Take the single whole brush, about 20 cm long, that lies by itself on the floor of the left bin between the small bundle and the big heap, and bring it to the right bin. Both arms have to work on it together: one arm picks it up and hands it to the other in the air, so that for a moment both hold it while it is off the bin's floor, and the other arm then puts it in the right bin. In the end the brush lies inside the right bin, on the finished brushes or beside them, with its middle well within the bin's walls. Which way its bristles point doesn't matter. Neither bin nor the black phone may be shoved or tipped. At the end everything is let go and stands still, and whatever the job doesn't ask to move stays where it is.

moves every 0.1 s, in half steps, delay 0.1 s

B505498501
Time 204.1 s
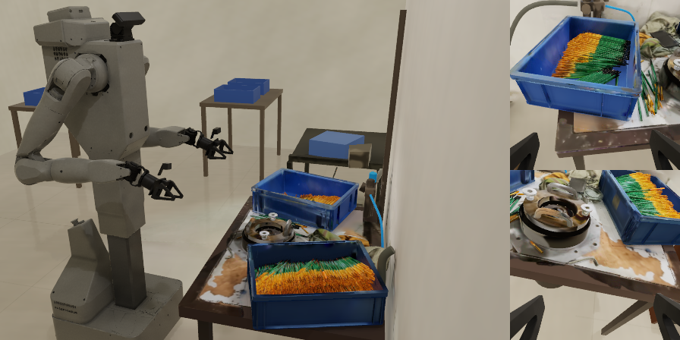C520 R426676661588539472482473405089e273660700 L471670774588534467465499406089e319663822 E500547

B509496500
B514494500
B517493500
B518492500
B519492500
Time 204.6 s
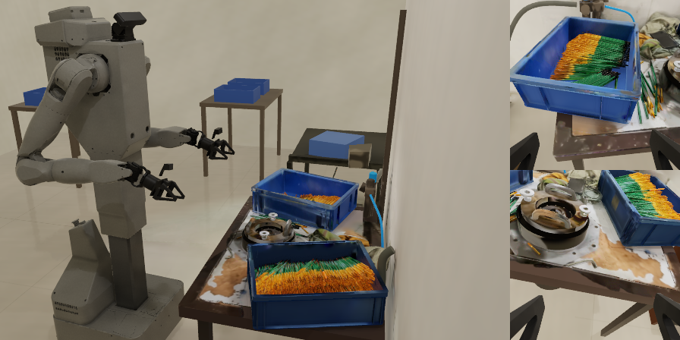C520 R429676660588539472482473405089e275660698 L473670772588534467465499406089e321663820 E500547

B519491500
B519491500
B519491500
B518492500
B518492500
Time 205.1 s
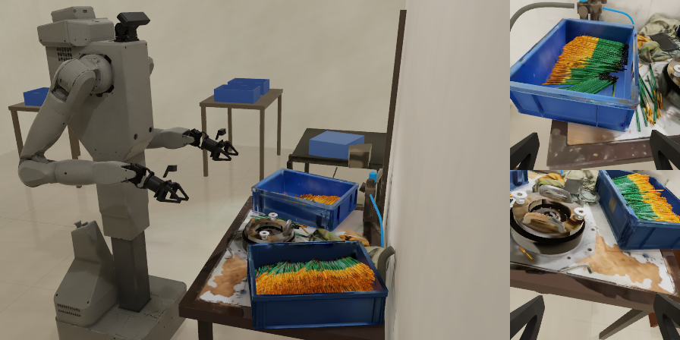C520 R433676656588539472482473405089e279660694 L477670768588534467465499406089e325663816 E500547

B518492500
B518492500
B519491500
B519491500
B519491500
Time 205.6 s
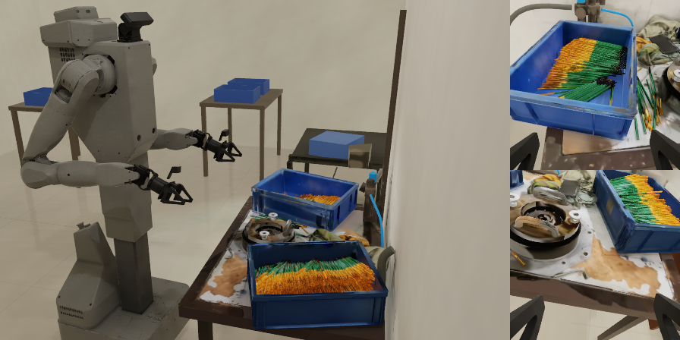C520 R438676652588539472482473405089e284660690 L482670764588534467465499406089e330663812 E500547

B519491500
B518492500
B518492500
B518492500
B519492500
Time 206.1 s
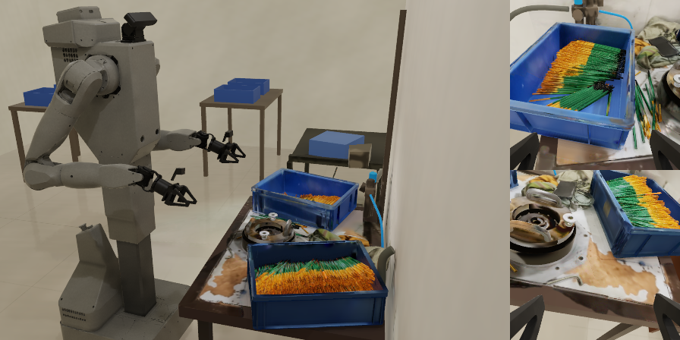C520 R442676647588539472482473405089e288660686 L486670760588534467465499406089e334663808 E500547

B519491500
B519491500
B519491500
B518492500
B518492500
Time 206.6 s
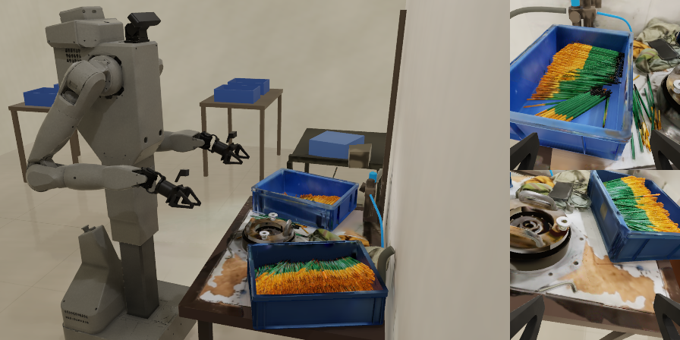C520 R446676644588539472482473405089e292660682 L490670756588534467465499406089e338663804 E500547

B518492500
B519492500
B519491500
B519491500
B519491500
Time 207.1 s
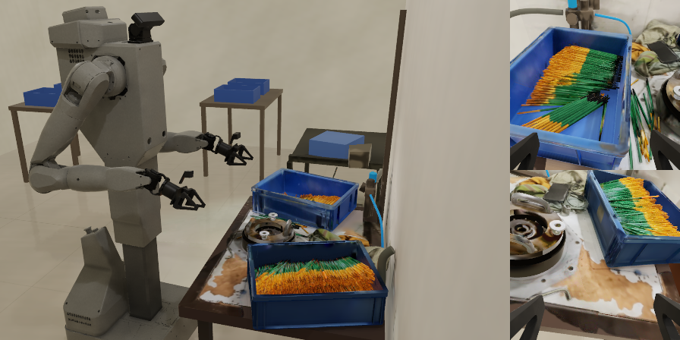C520 R451676639588539472482473405089e297660678 L495670752588534467465499406089e343663799 E500547

B518492500
B518492500
B518492500
B519492500
B519491500
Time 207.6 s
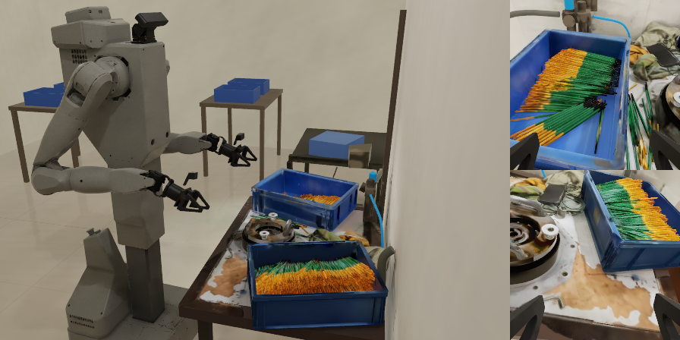C520 R456676635588539472482473405089e302660674 L500670748588534467465499406089e348663795 E500547

B519491500
B519491500
B518491500
B518492500
B518492500
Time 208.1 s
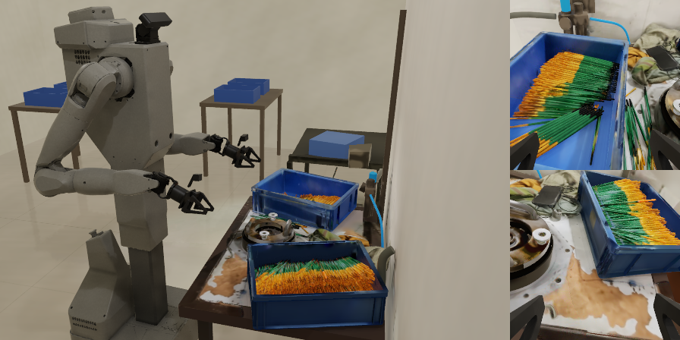C520 R460676631588539472482473405089e306660669 L504670743588534467465499406089e352663791 E500547

B519492500
B519492500
B519491500
B519491500
B518491500
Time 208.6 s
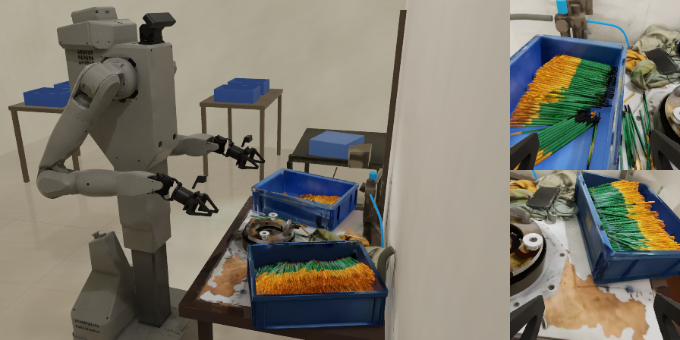C520 R465676627588539472482473405089e311660665 L509670739588534467465499406089e357663787 E500547

B518492500
B518492500
B519492500
B519492500
B519491500
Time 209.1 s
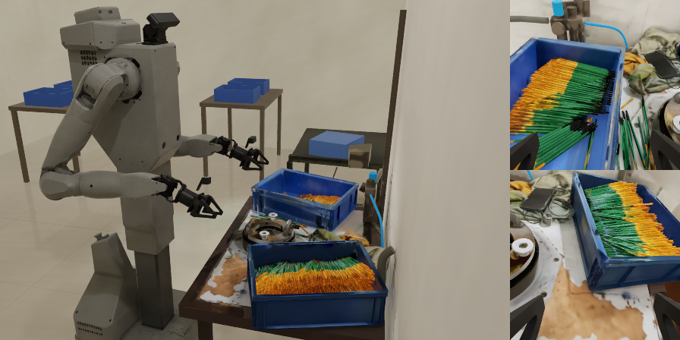C520 R469676623588539472482473405089e315660661 L513670735588534467465499406089e361663783 E500547

B519491500
B518491500
B518492500
B518492500
B519492500
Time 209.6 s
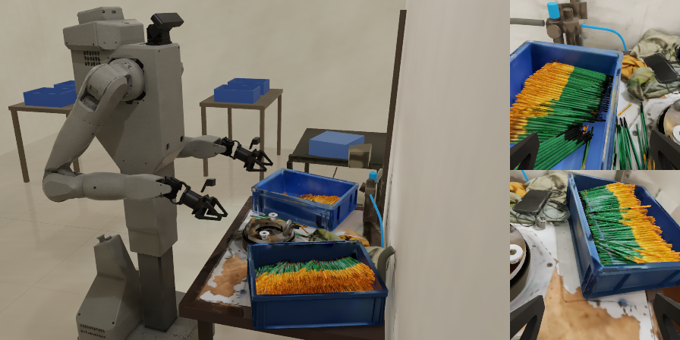C520 R473676619588539472482473405089e319660657 L518670731588534467465499406089e366663779 E500547

B514493500
B510495500
B505497500
hold
hold
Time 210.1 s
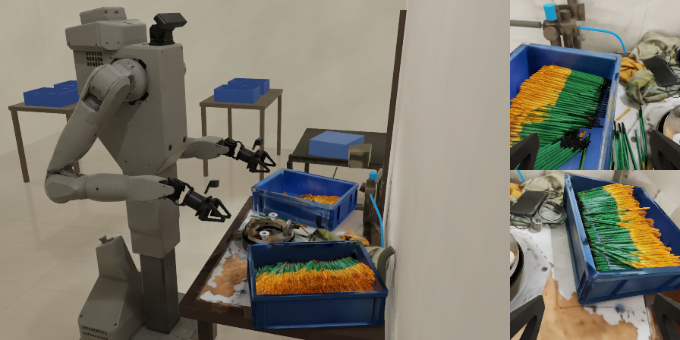C520 R476676616588539472482473405089e322660654 L521670728588534467465499406089e369663777 E500547

hold
L504502505503504501500
L507506508508508504500
L513510519513512508495
L520512527518518509495
L528512532523522511491
L530514536526524512494
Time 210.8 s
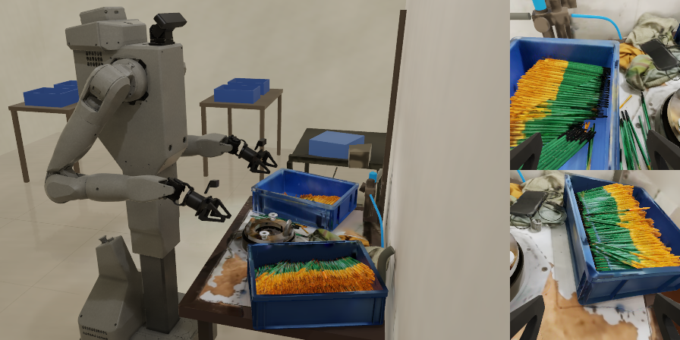C520 R476676616588539472482473405089e322660654 L522672731583541463458504410084e373663784 E500547

L532512537527526512491
L533514539527528512494
L534518541528530513490e599464612
L535518545531530515494e606454613
L536520549533532516491e615442616
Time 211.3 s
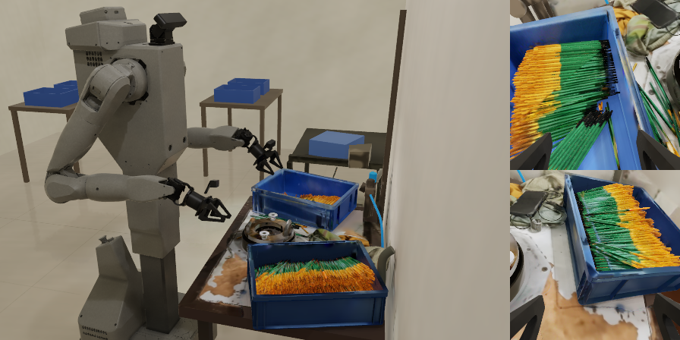C520 R476676616588539472482473405089e322660654 L528677739567559456436516424066e393659808 E500547

L539520552534534518494e624430617
L540522554537536521490e632418615
L544522559539538520494e641406611
L549522566541538521491e648394607
L551522571543540521494e652384599
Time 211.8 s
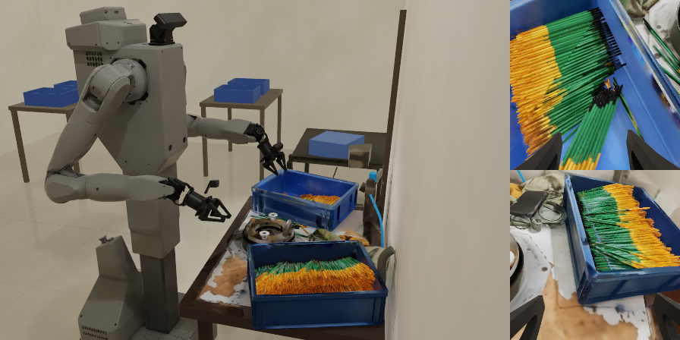C520 R476676616588539472482473405089e322660654 L533682745551574456421520443051e412648826 E500547

L554522576546542522491e657376589
L556522582548544523494e656372576
L560522587550544523491e655376560
L565520589550544521494e646384542
L565524587548544521492e635402522
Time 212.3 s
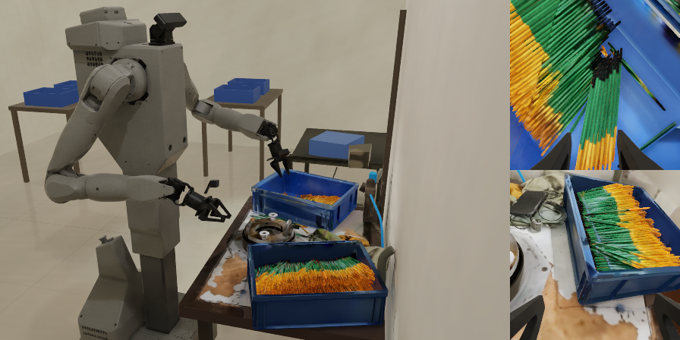C520 R476676616588539472482473405089e322660654 L537689752530588463407518468035e434634837 E500547

L562530586548542521495e622424504
L556544582548544521494e612444486
L552558575548544523500e604464470
L549566574548544523495e598480459
L549572567548544523500e592494448
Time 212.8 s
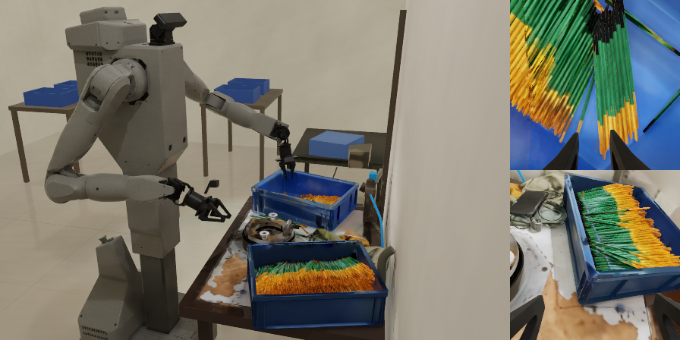C520 R476676616588539472482473405089e322660654 L542695760515596477401513490025e449625838 E500547

L547574560543540519500e578504445
L540572547536534517500e565512445
L532552531526524512500e548512456
L524540515515514505500e530514466
L518524498
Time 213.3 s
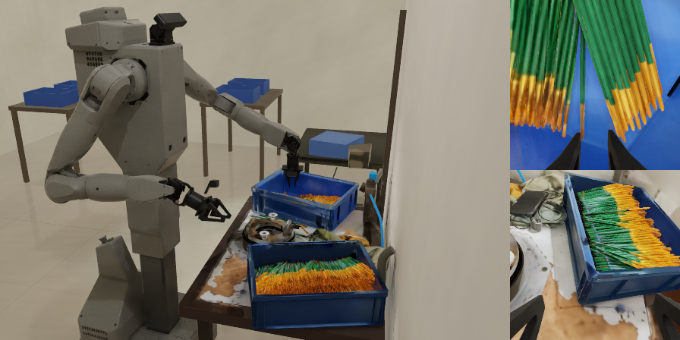C520 R476676616588539472482473405089e322660654 L547710771500600500401500514022e460626830 E500547

L509518495
L501514497
L501514502
L500514500
L499518503
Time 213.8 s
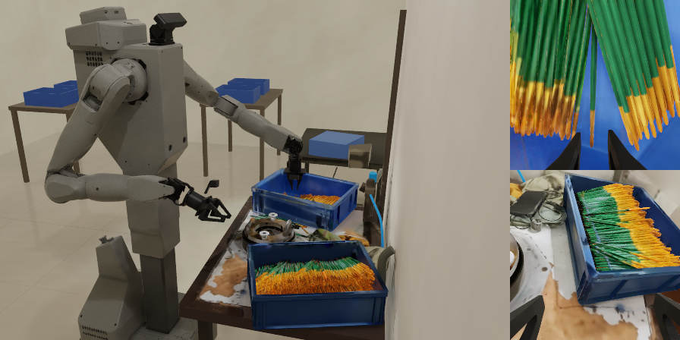C520 R476676616588539472482473405089e322660654 L550713770501600499401501515022e462628827 E500547

L497520499
L497520497
L497518499
L497512499
L498506501
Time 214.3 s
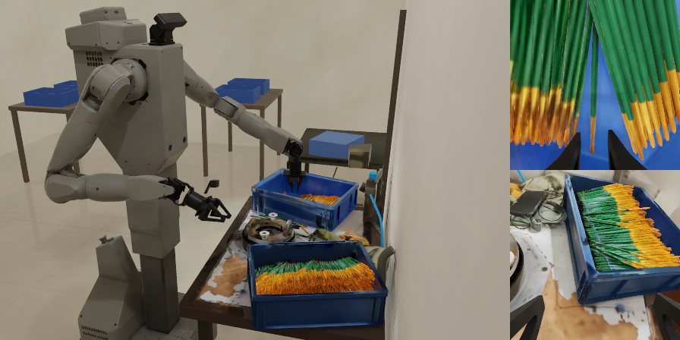C520 R476676616588539472482473405089e322660654 L550716770501600499401501515022e462629825 E500547

L498504501
L498504501
hold
hold
hold
hold
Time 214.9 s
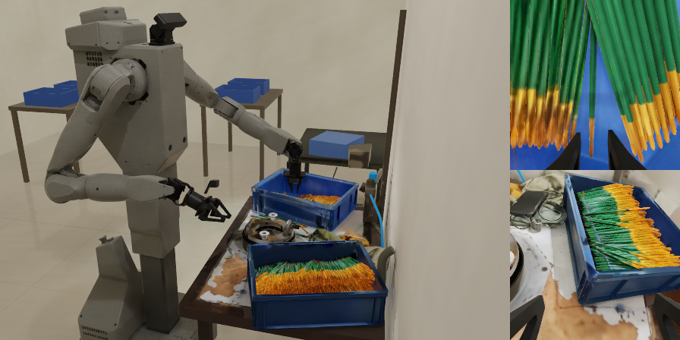C520 R476676616588539472482473405089e322660654 L550717770501600499401501515022e462630825 E500547

hold
L501506502501502502500
L501512504
L501512502
L502508499
L503510501
L503510503500502500500
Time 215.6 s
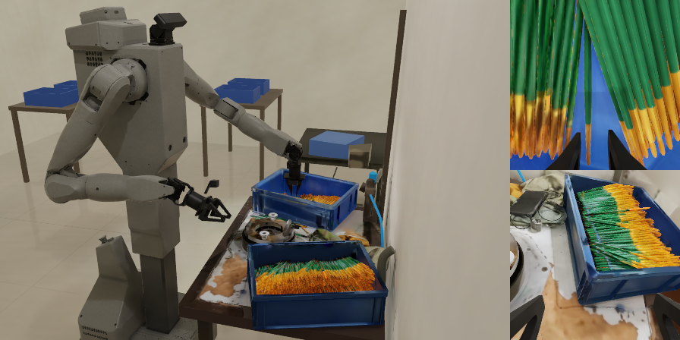C520 R476676616588539472482473405089e322660654 L549720771500600500401500516022e462631824 E500547

L503510503
L503510503
L503508503
L503510501502502499500
L503512501
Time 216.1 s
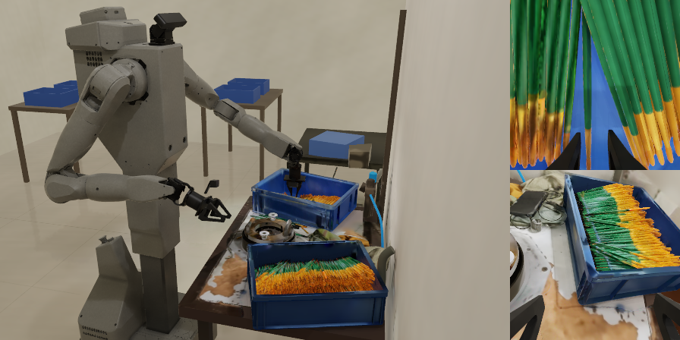C520 R476676616588539472482473405089e322660654 L549723772499600500402499518022e462632823 E500547

L502510499
L503508497
L504510501
L504508501
L502508499
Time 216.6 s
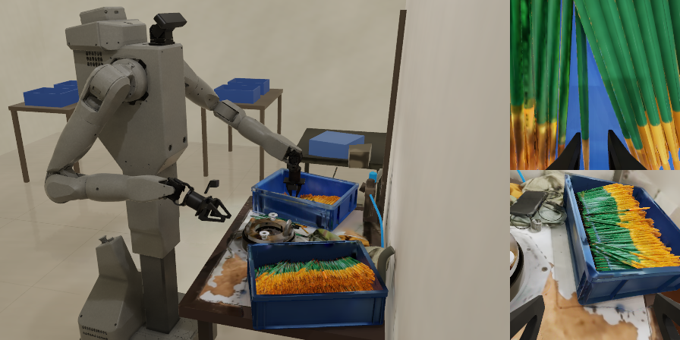C520 R476676616588539472482473405089e322660654 L549727772499600501402499518022e461633822 E500547

L503508497
L503510497
L500500500
L500500500500500500500
hold
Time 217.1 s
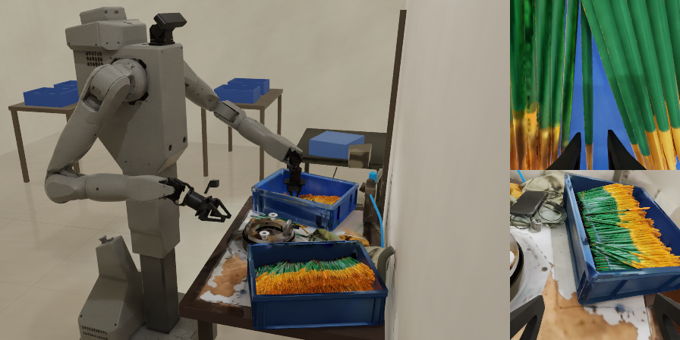C520 R476676616588539472482473405089e322660654 L550728772500600501402500518021e462634821 E500547

hold
L502498499501500502479
L506498498501500502479
L504500499500500500493
hold
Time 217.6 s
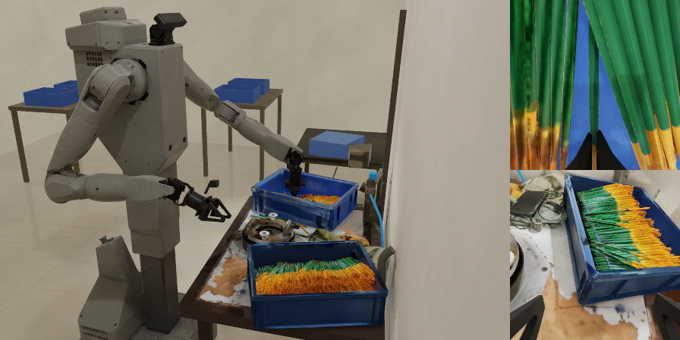C520 R476676616588539472482473405089e322660654 L550728772499600501402499518003e462634821 E500547

L502498499502498499500
L502496499502496499500
L499492503506490498498
L496490506508486499498
L493484509511484496497
L489484510513484495497
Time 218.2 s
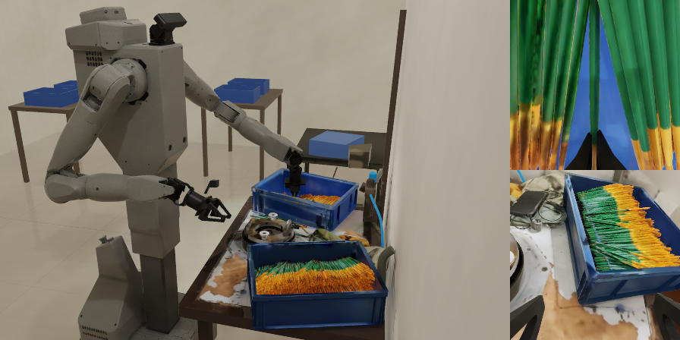C520 R476676616588539472482473405089e322660654 L550727773500600505401499511004e462634821 E500547

L485482512516484490497
L487480517519484487497
L487478517520488484497
L488478515521492482497
L492476513524496477497
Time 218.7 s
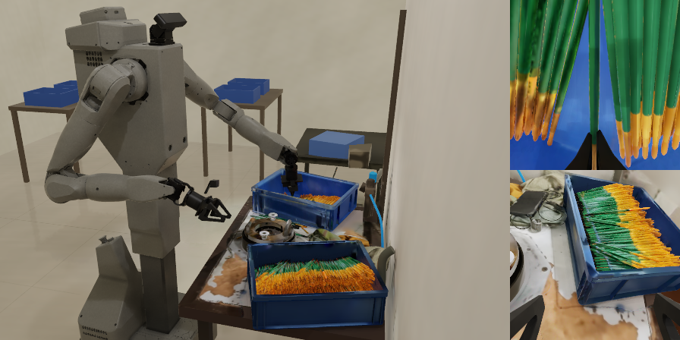C520 R476676616588539472482473405089e322660654 L547722775509597521400509499004e460632824 E500547

L494474513524500477497
L497472510524504477497e484504508
L501470508524506479497e484510503
L497474503521506482497
L499472496519508483497
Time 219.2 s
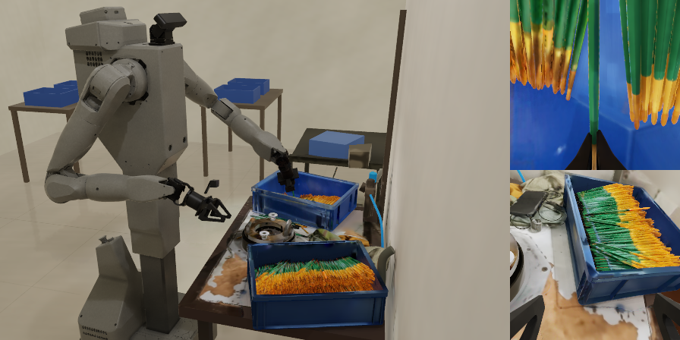C520 R476676616588539472482473405089e322660654 L548715779528587540404528505003e458631827 E500547

L505462490514506486498e475526490
R503500501 L504462486507504491498e483520493
R506496506501498497500 L500454477496502495497
R512492511503496497500 L503442473487500498498
R522488520507494495496 L506430470481498500497e486506503
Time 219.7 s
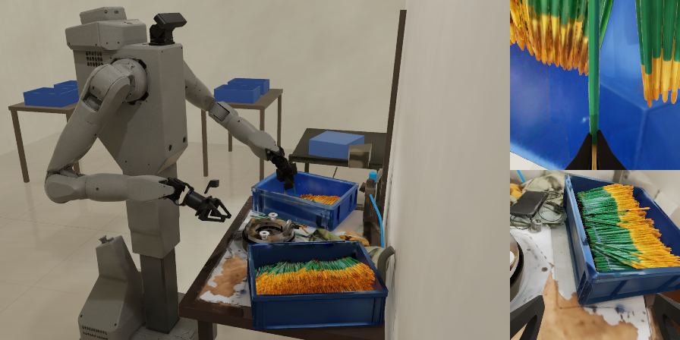C520 R476676616588539473482473405089e323660654 L548705774539580545408537514003e454635825 E500547

R531484527508490493496 L505428473477496502497e477516500
R529484522506492494500 L495454474479498501497
R531484523508492493494 L475474460477500508497
R537484532509490490494 L479460459473498507497e474526488
R534484530509490490500 L496450470475496502497e474532481
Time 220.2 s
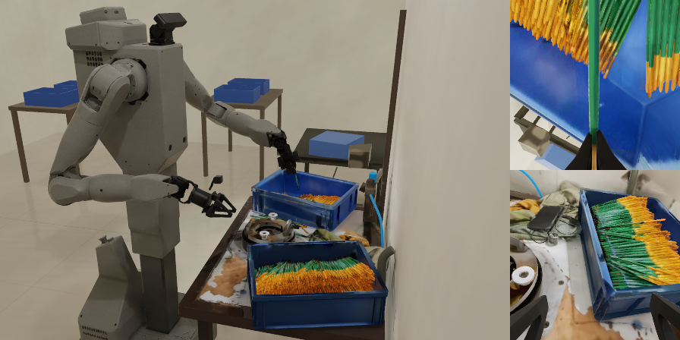C520 R482674621591537480487479403083e326661654 L549691769538587532408538506004e452636827 E500547

R538480531509490490495 L495456457473496501497
R545476537511488490495 L482466443467498508497
R537480527510490492500 L487474458474498505497e480532473
R538478531509490490495 L494478458475498502497e477542459
R545476537511488490495 L486484437466498506497
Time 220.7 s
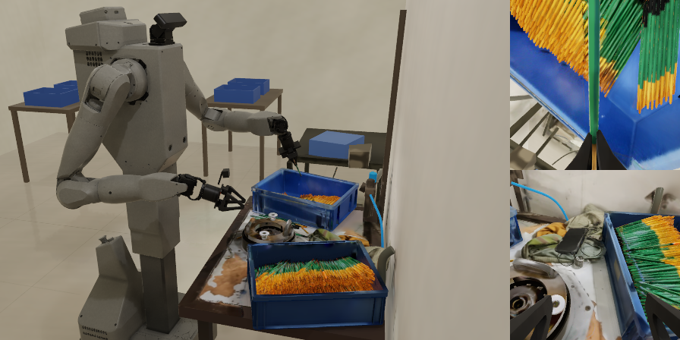C520 R492668630595530493497489401074e334665653 L550677759536593510407537493004e447643821 E500547

R555474547515484488492 L481490422460498508497
R559466547514484486495 L485492422460496506497
R557468541514486485493 L487492422459496504497e468558422
R556470544514486486495 L487492422459496504497e466558415
R555472547514486486492 L485494414458496506497
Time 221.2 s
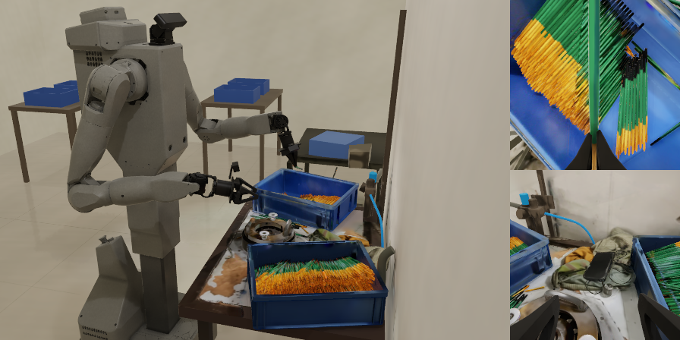C520 R504663641598520509509501400062e345668653 L548674743532593481406528479004e441655807 E500547

R555468547514484486495 L484492412456496507497
R556468544514484486492 L489490419459496504497
R555470542514486486495 L491490425461496505497e465540402
R556468544514486486492 L488492424460496506497e465536396
R555468548514484486495 L488490417456496507497e464532392
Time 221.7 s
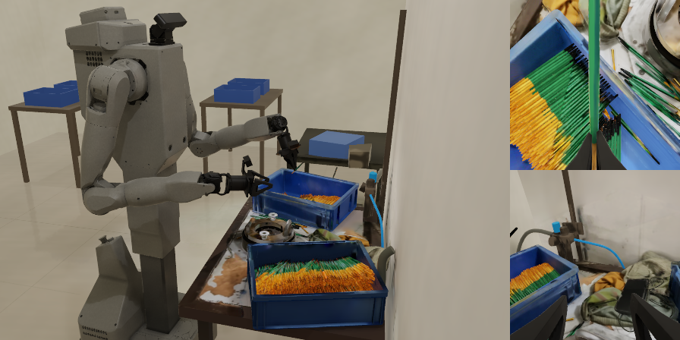C520 R517656653597507524523512403050e358671654 L545671724531582451406517469004e434665786 E500547

R556468546514484486492 L488488413454496508497
R558468543514486486495 L487490415456496507497
R556468544512486487492 L489488419458496506497
R553468547512486487495 L490488423460496506497
R548470540513486489493 L491490425460494506497
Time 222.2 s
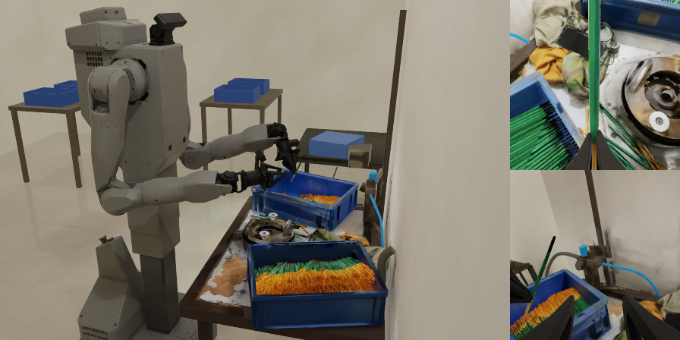C520 R529649665593493537538520410038e372672656 L543668705530560426407500463004e426670763 E500547

R544474535511488490495 L491490425460496506497
R532480525508492493500 L488490430461496505497
R521486516505496496500e523498486 L490492442468496505497e479500463
R512492511503496497500e512498481 L493494456476498504497e487500492
R506500504 L494500472484500503497
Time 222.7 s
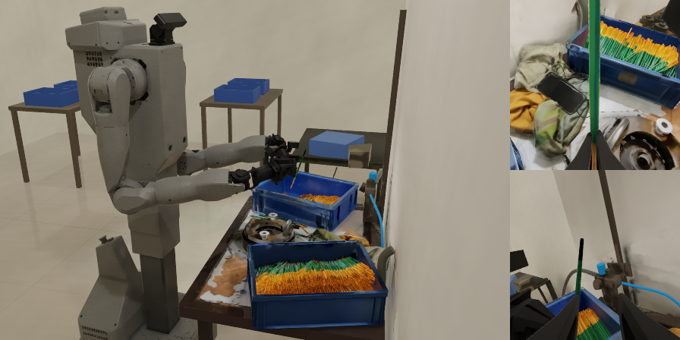C520 R537644672588484544547524415032e382672658 L541665687531534411409484462004e419671745 E500547

R504502492 L503500484486496503497
R501500496 L498496482486498503497e494502508
L494496477488500502497e497504522
L493502487492502503497
Re498500484 L505506509
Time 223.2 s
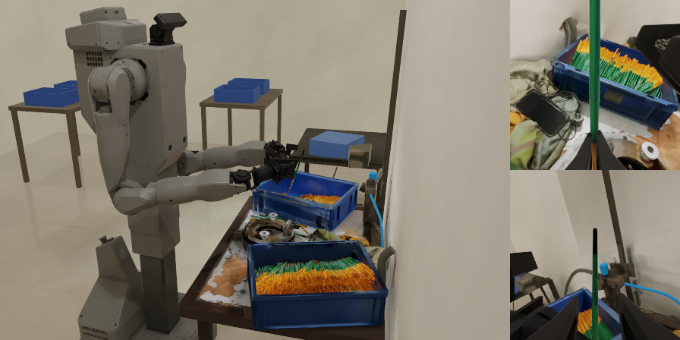C520 R538644673588483545547524415032e383672656 L540663679530524408409479465003e418671745 E500547

Re500500481 L501502497496498501497
L499496490494498500497e500502525
L497498486492498501497e500504530
L494504494
L506506511
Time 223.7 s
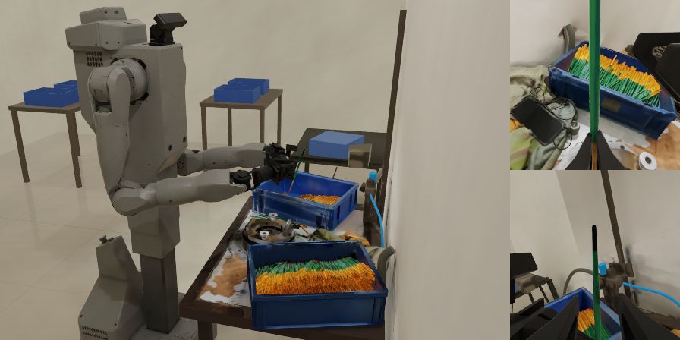C520 R538645672588483544547524415032e382672654 L540663677531520407409477465003e418671748 E500547

L502502506
L501500504
hold
hold
hold
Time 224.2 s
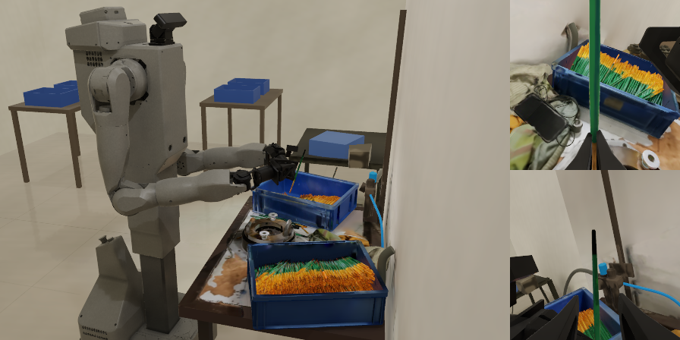C520 R538645672588483544547524415032e383672654 L540664678532520407410477464003e418671749 E500547

hold
R506500504
R513502508
R524502515497500497495
R528502518495500498495
R521498516
R517498511499500498500
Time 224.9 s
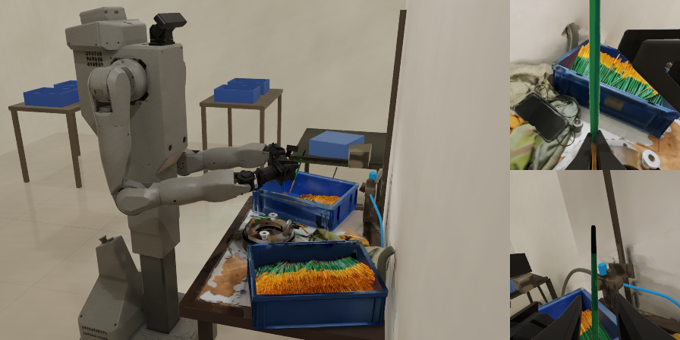C520 R541646675588483545548522415027e386671654 L540664678532520407410477464003e418671749 E500547

R516502509497500497500
R517504511e516498486
R514500510e514498485
R511496507
R510502499497500499494
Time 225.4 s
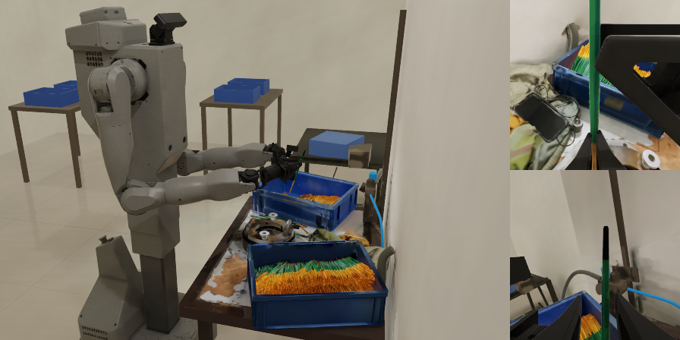C520 R545646679587483546549520415027e390671653 L540664678532520407410477464003e418671749 E500547

R511502502497500499494
R510502503
R505500502497500499478
R501500502499500498478
R501500502500500500492
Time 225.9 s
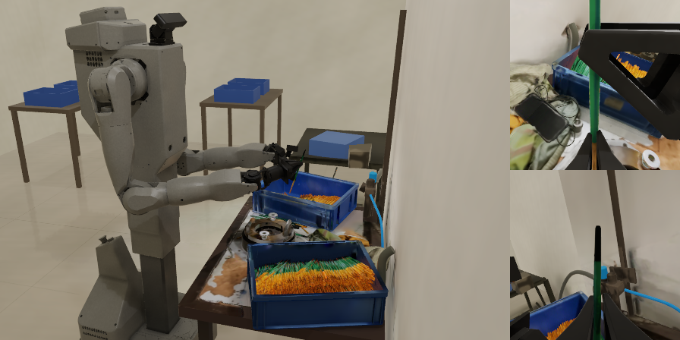C520 R547646678587482545548519415006e391670653 L540664678532520407410477464004e418671749 E500547

hold
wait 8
L498500501498502501522
R499502498 L498500501498502501522
R500502494498500501496 L499500504500500500517
R501502491496498501496 L501500508e502502531
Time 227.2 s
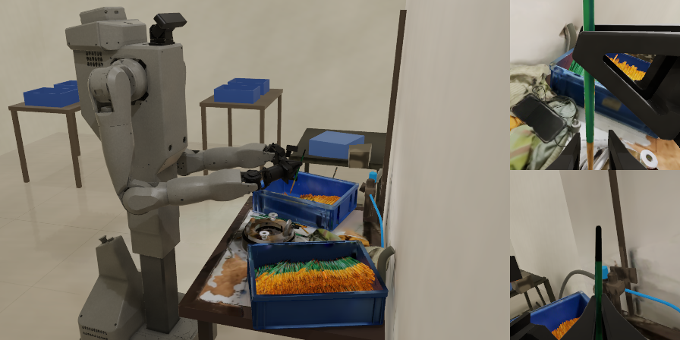C520 R547646679587483546548519414004e392670652 L540663678531519407409476465023e418671749 E500547

R503508478488494502496 L498498513e503502539
R504514465482492502496 L495504523
R507522442472490506496 L492502526502500499507
R510526431468488507496 L490498525500500500507
R511526422464486506496 L488496526499500503507
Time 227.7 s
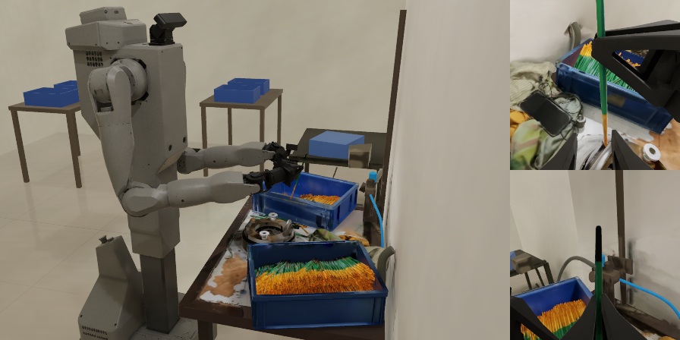C520 R548650673584492553554508416004e394669643 L540663683532520408410477464029e418672756 E500547

R513526421464486506496 L488496526e492502532
R509514446478492504496 L494498519e496500531
R506514451479492505496 L495502523
R505522449471486508496 L493500524
R504520463479490505496 L492500513
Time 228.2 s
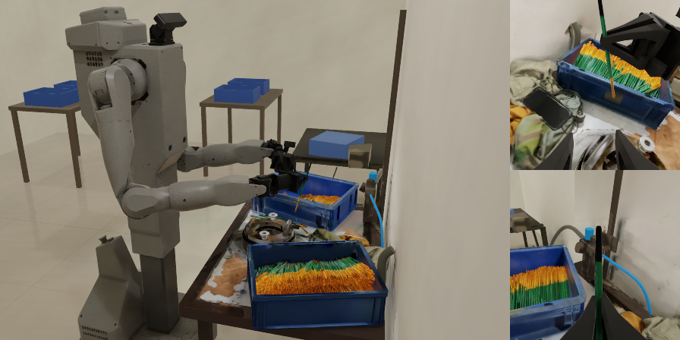C520 R550654658580508560560492421004e399664626 L538662688532520407410476464034e417672761 E500547

R513512434476494504496 L491500516500500500507
R510520431470488504496 L491496522500500500507
R507512453478490504496 L493496517
R509510442478494504496 L494500519
R508518438470488506496 L491496522
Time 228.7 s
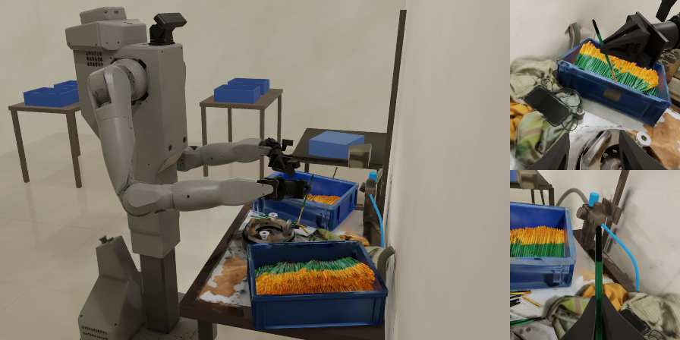C520 R552661646572528564570478431004e405656611 L536661691532520407410476464040e414672763 E500547

R504520456479490505496 L491498518
R511508441477492502496 L493500517500500500507
R510514433472488504496 L492498520500500500507
R508514451479492505496 L493498515
R510506444478494504496 L493500517500500500505
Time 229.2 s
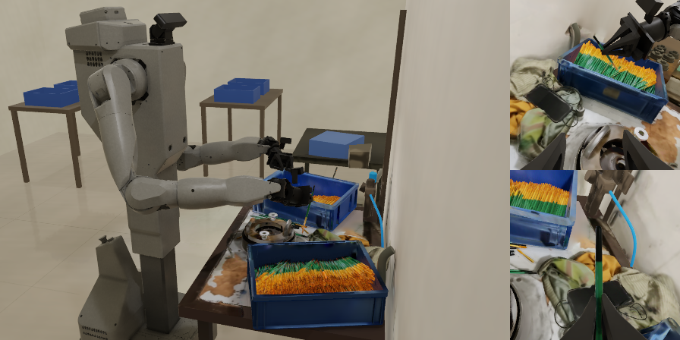C520 R553668635563546563578469445004e410649602 L535660696532520407410477464046e413672765 E500547

R508516440472488504496 L493498515
R507516453479490505496 L493498511
R510508444478492504496 L497500510
R507516436470486506496 L496498508
R509510452480492503496 L496498506
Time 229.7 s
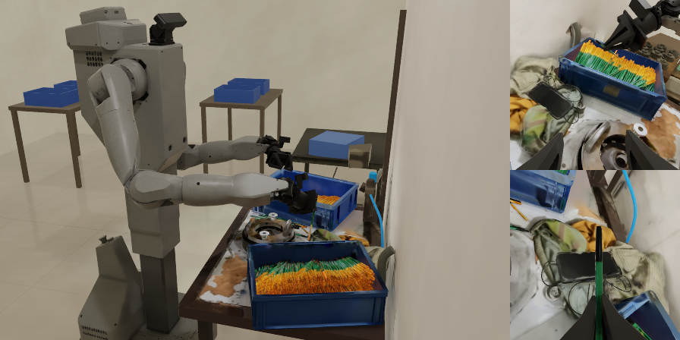C520 R554672623555561557583462460004e415642596 L534660698532520407410477464050e412672767 E500547

R512506445480494503496 L498500505
R508514438472488506496
R502518453479490505496
R509504448480492503496
R509516435470488506496
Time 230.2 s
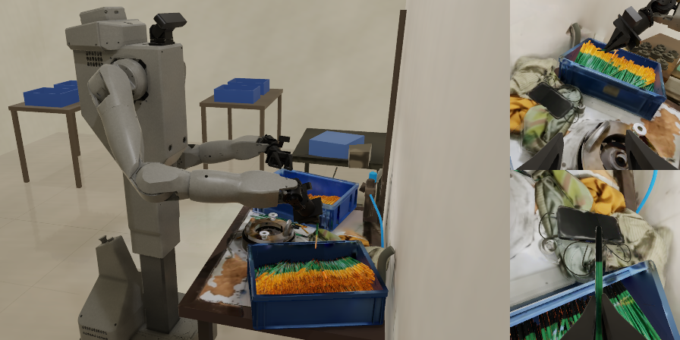C520 R556678612548573549588460474004e421635593 L534660699532520407410477464050e412672768 E500547

R508510451479492505496
R509506454482492502496
R509518448473486503496
R507536442468488507496
R509532454473490507496
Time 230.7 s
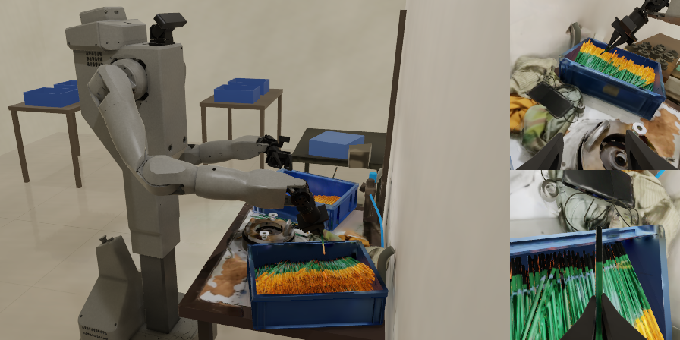C520 R557683598541584535591459493004e427629591 L533660699532520407410477464050e411672768 E500547

R508538480479490505496
R508544497484490503496
R504548505488492502496
R500546506489494504496
R498536507492496503496
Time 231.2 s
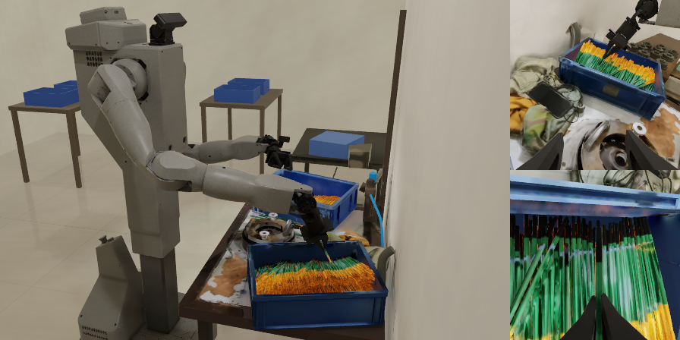C520 R559693591535591521593463508004e433626594 L533660699532520407410477464050e411672768 E500547

R501528508494496502496
R500522506
R501518502496498501496
R499516503
R499514504496498501496
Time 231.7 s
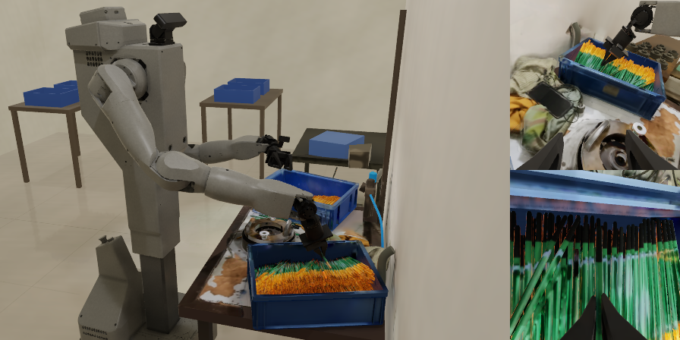C520 R558701592533593516593465512004e435627597 L533660699532520407410477464050e411672768 E500547

R502512506
R500514506496498501496
R502512506
R501506504
hold
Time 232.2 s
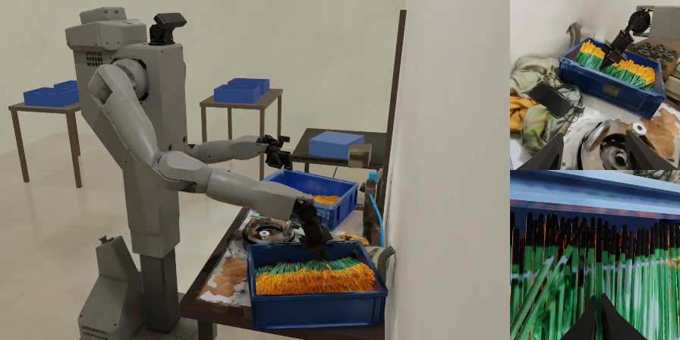C520 R558705593532594514593467514004e436628599 L533660699532520407410476464050e411672768 E500547

hold
hold
R500504500
R500510500
R500516500
R499516504
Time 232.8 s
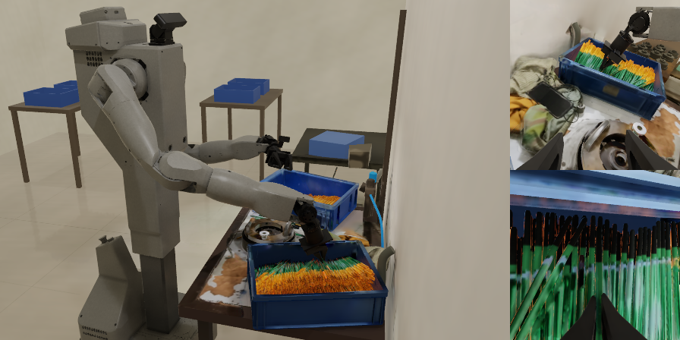C520 R558705592532594514593466514004e436628599 L533660699532520407410476464050e411672768 E500547

R499516504
R499518504
R500500500
R500500500
hold
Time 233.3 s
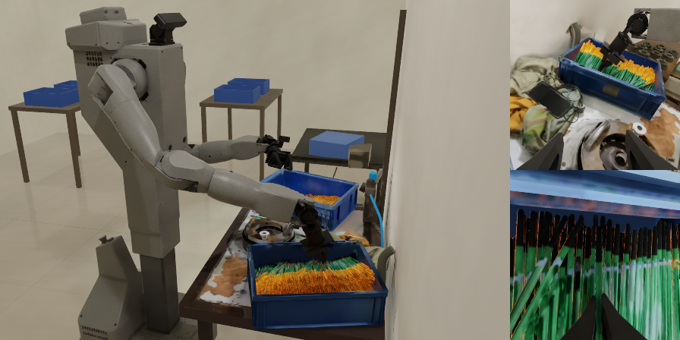C520 R559707592532594514593466515004e438628600 L533660699532520407410476464050e411672768 E500547

R498504501
R496504501500500500514
R496504501500500500508
R496504499500500500505
R496504499
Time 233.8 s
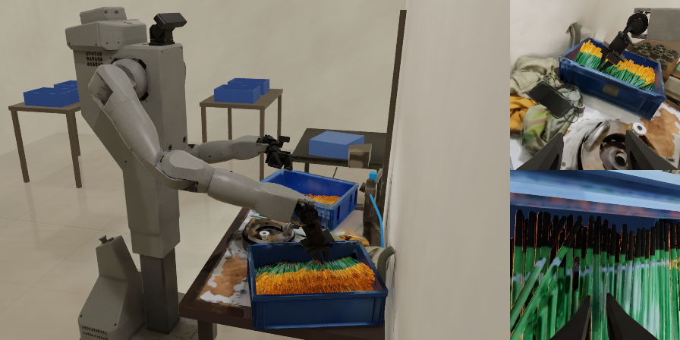C520 R559706592533593514593465515013e438628600 L533660699532520407410476464050e411672768 E500547

R496506501
R498504501
R498500501501500502510
R498498501500500500510
R494480500500500500506
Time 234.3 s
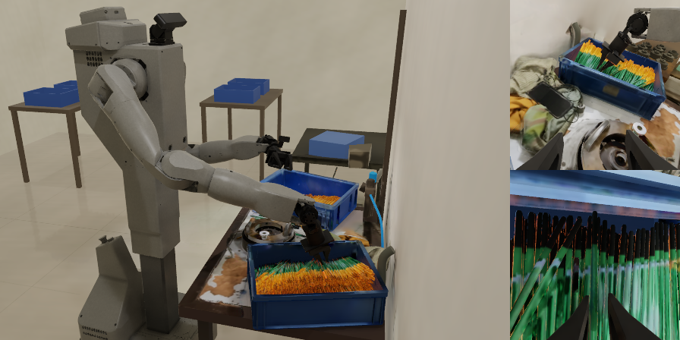C520 R559706592533593514593465515018e437628600 L533660699532520407410476464050e411672768 E500547

R487464498
R480440492
R476422485
R473412484
R471410485
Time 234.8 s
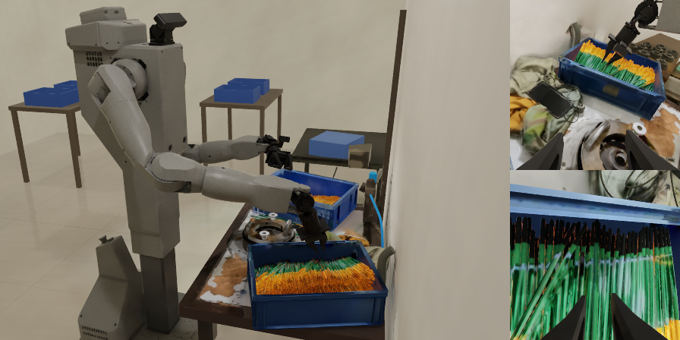C520 R556697594531594514593466515020e431627594 L533660699532520407410476464050e411672768 E500547

R475424490
R480438492
R489468493
R496490495
hold
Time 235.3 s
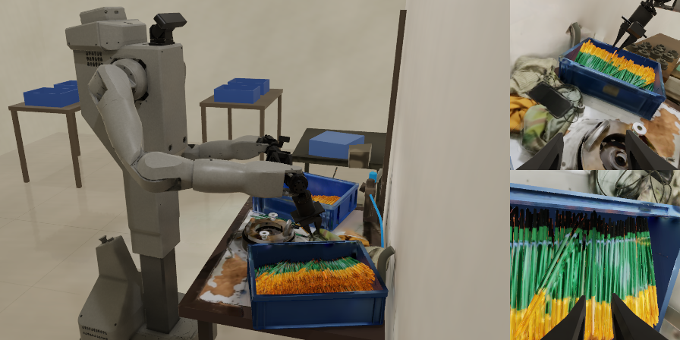C520 R550680592533594514593466515020e424624585 L533660699532520407410476464050e411672768 E500547

hold
hold
hold
hold
hold
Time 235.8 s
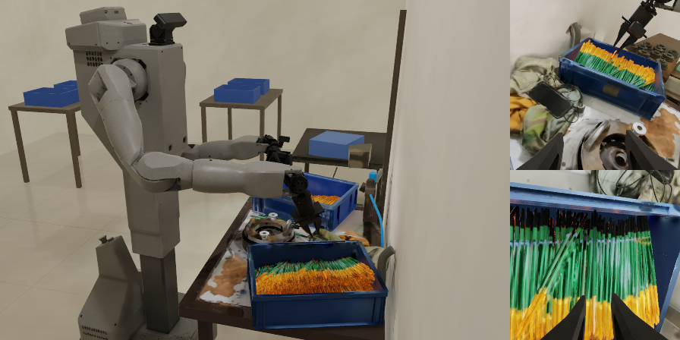C520 R550680592533594514593466515020e424624585 L533660699532520407410476464050e411672768 E500547

hold
hold
hold
hold
hold
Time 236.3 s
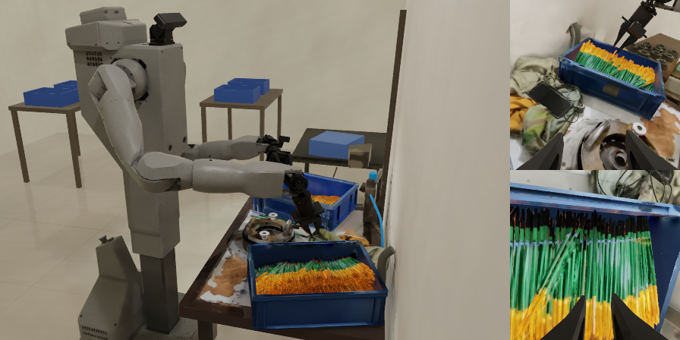C520 R550680592533594514593466515020e424624585 L533660699532520407410476464050e411672768 E500547

hold
hold
hold
hold
hold
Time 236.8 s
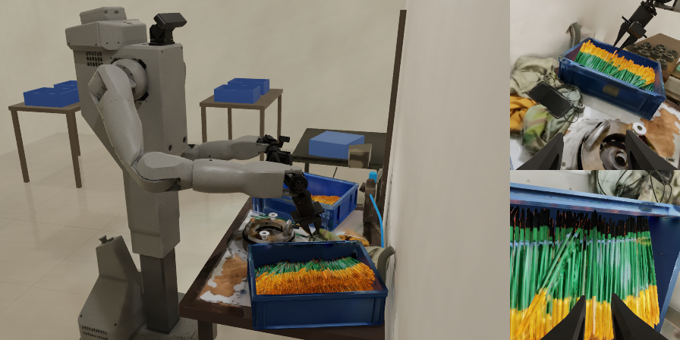C520 R550680592533594514593466515020e424624585 L533660699532520407410476464050e411672768 E500547

done
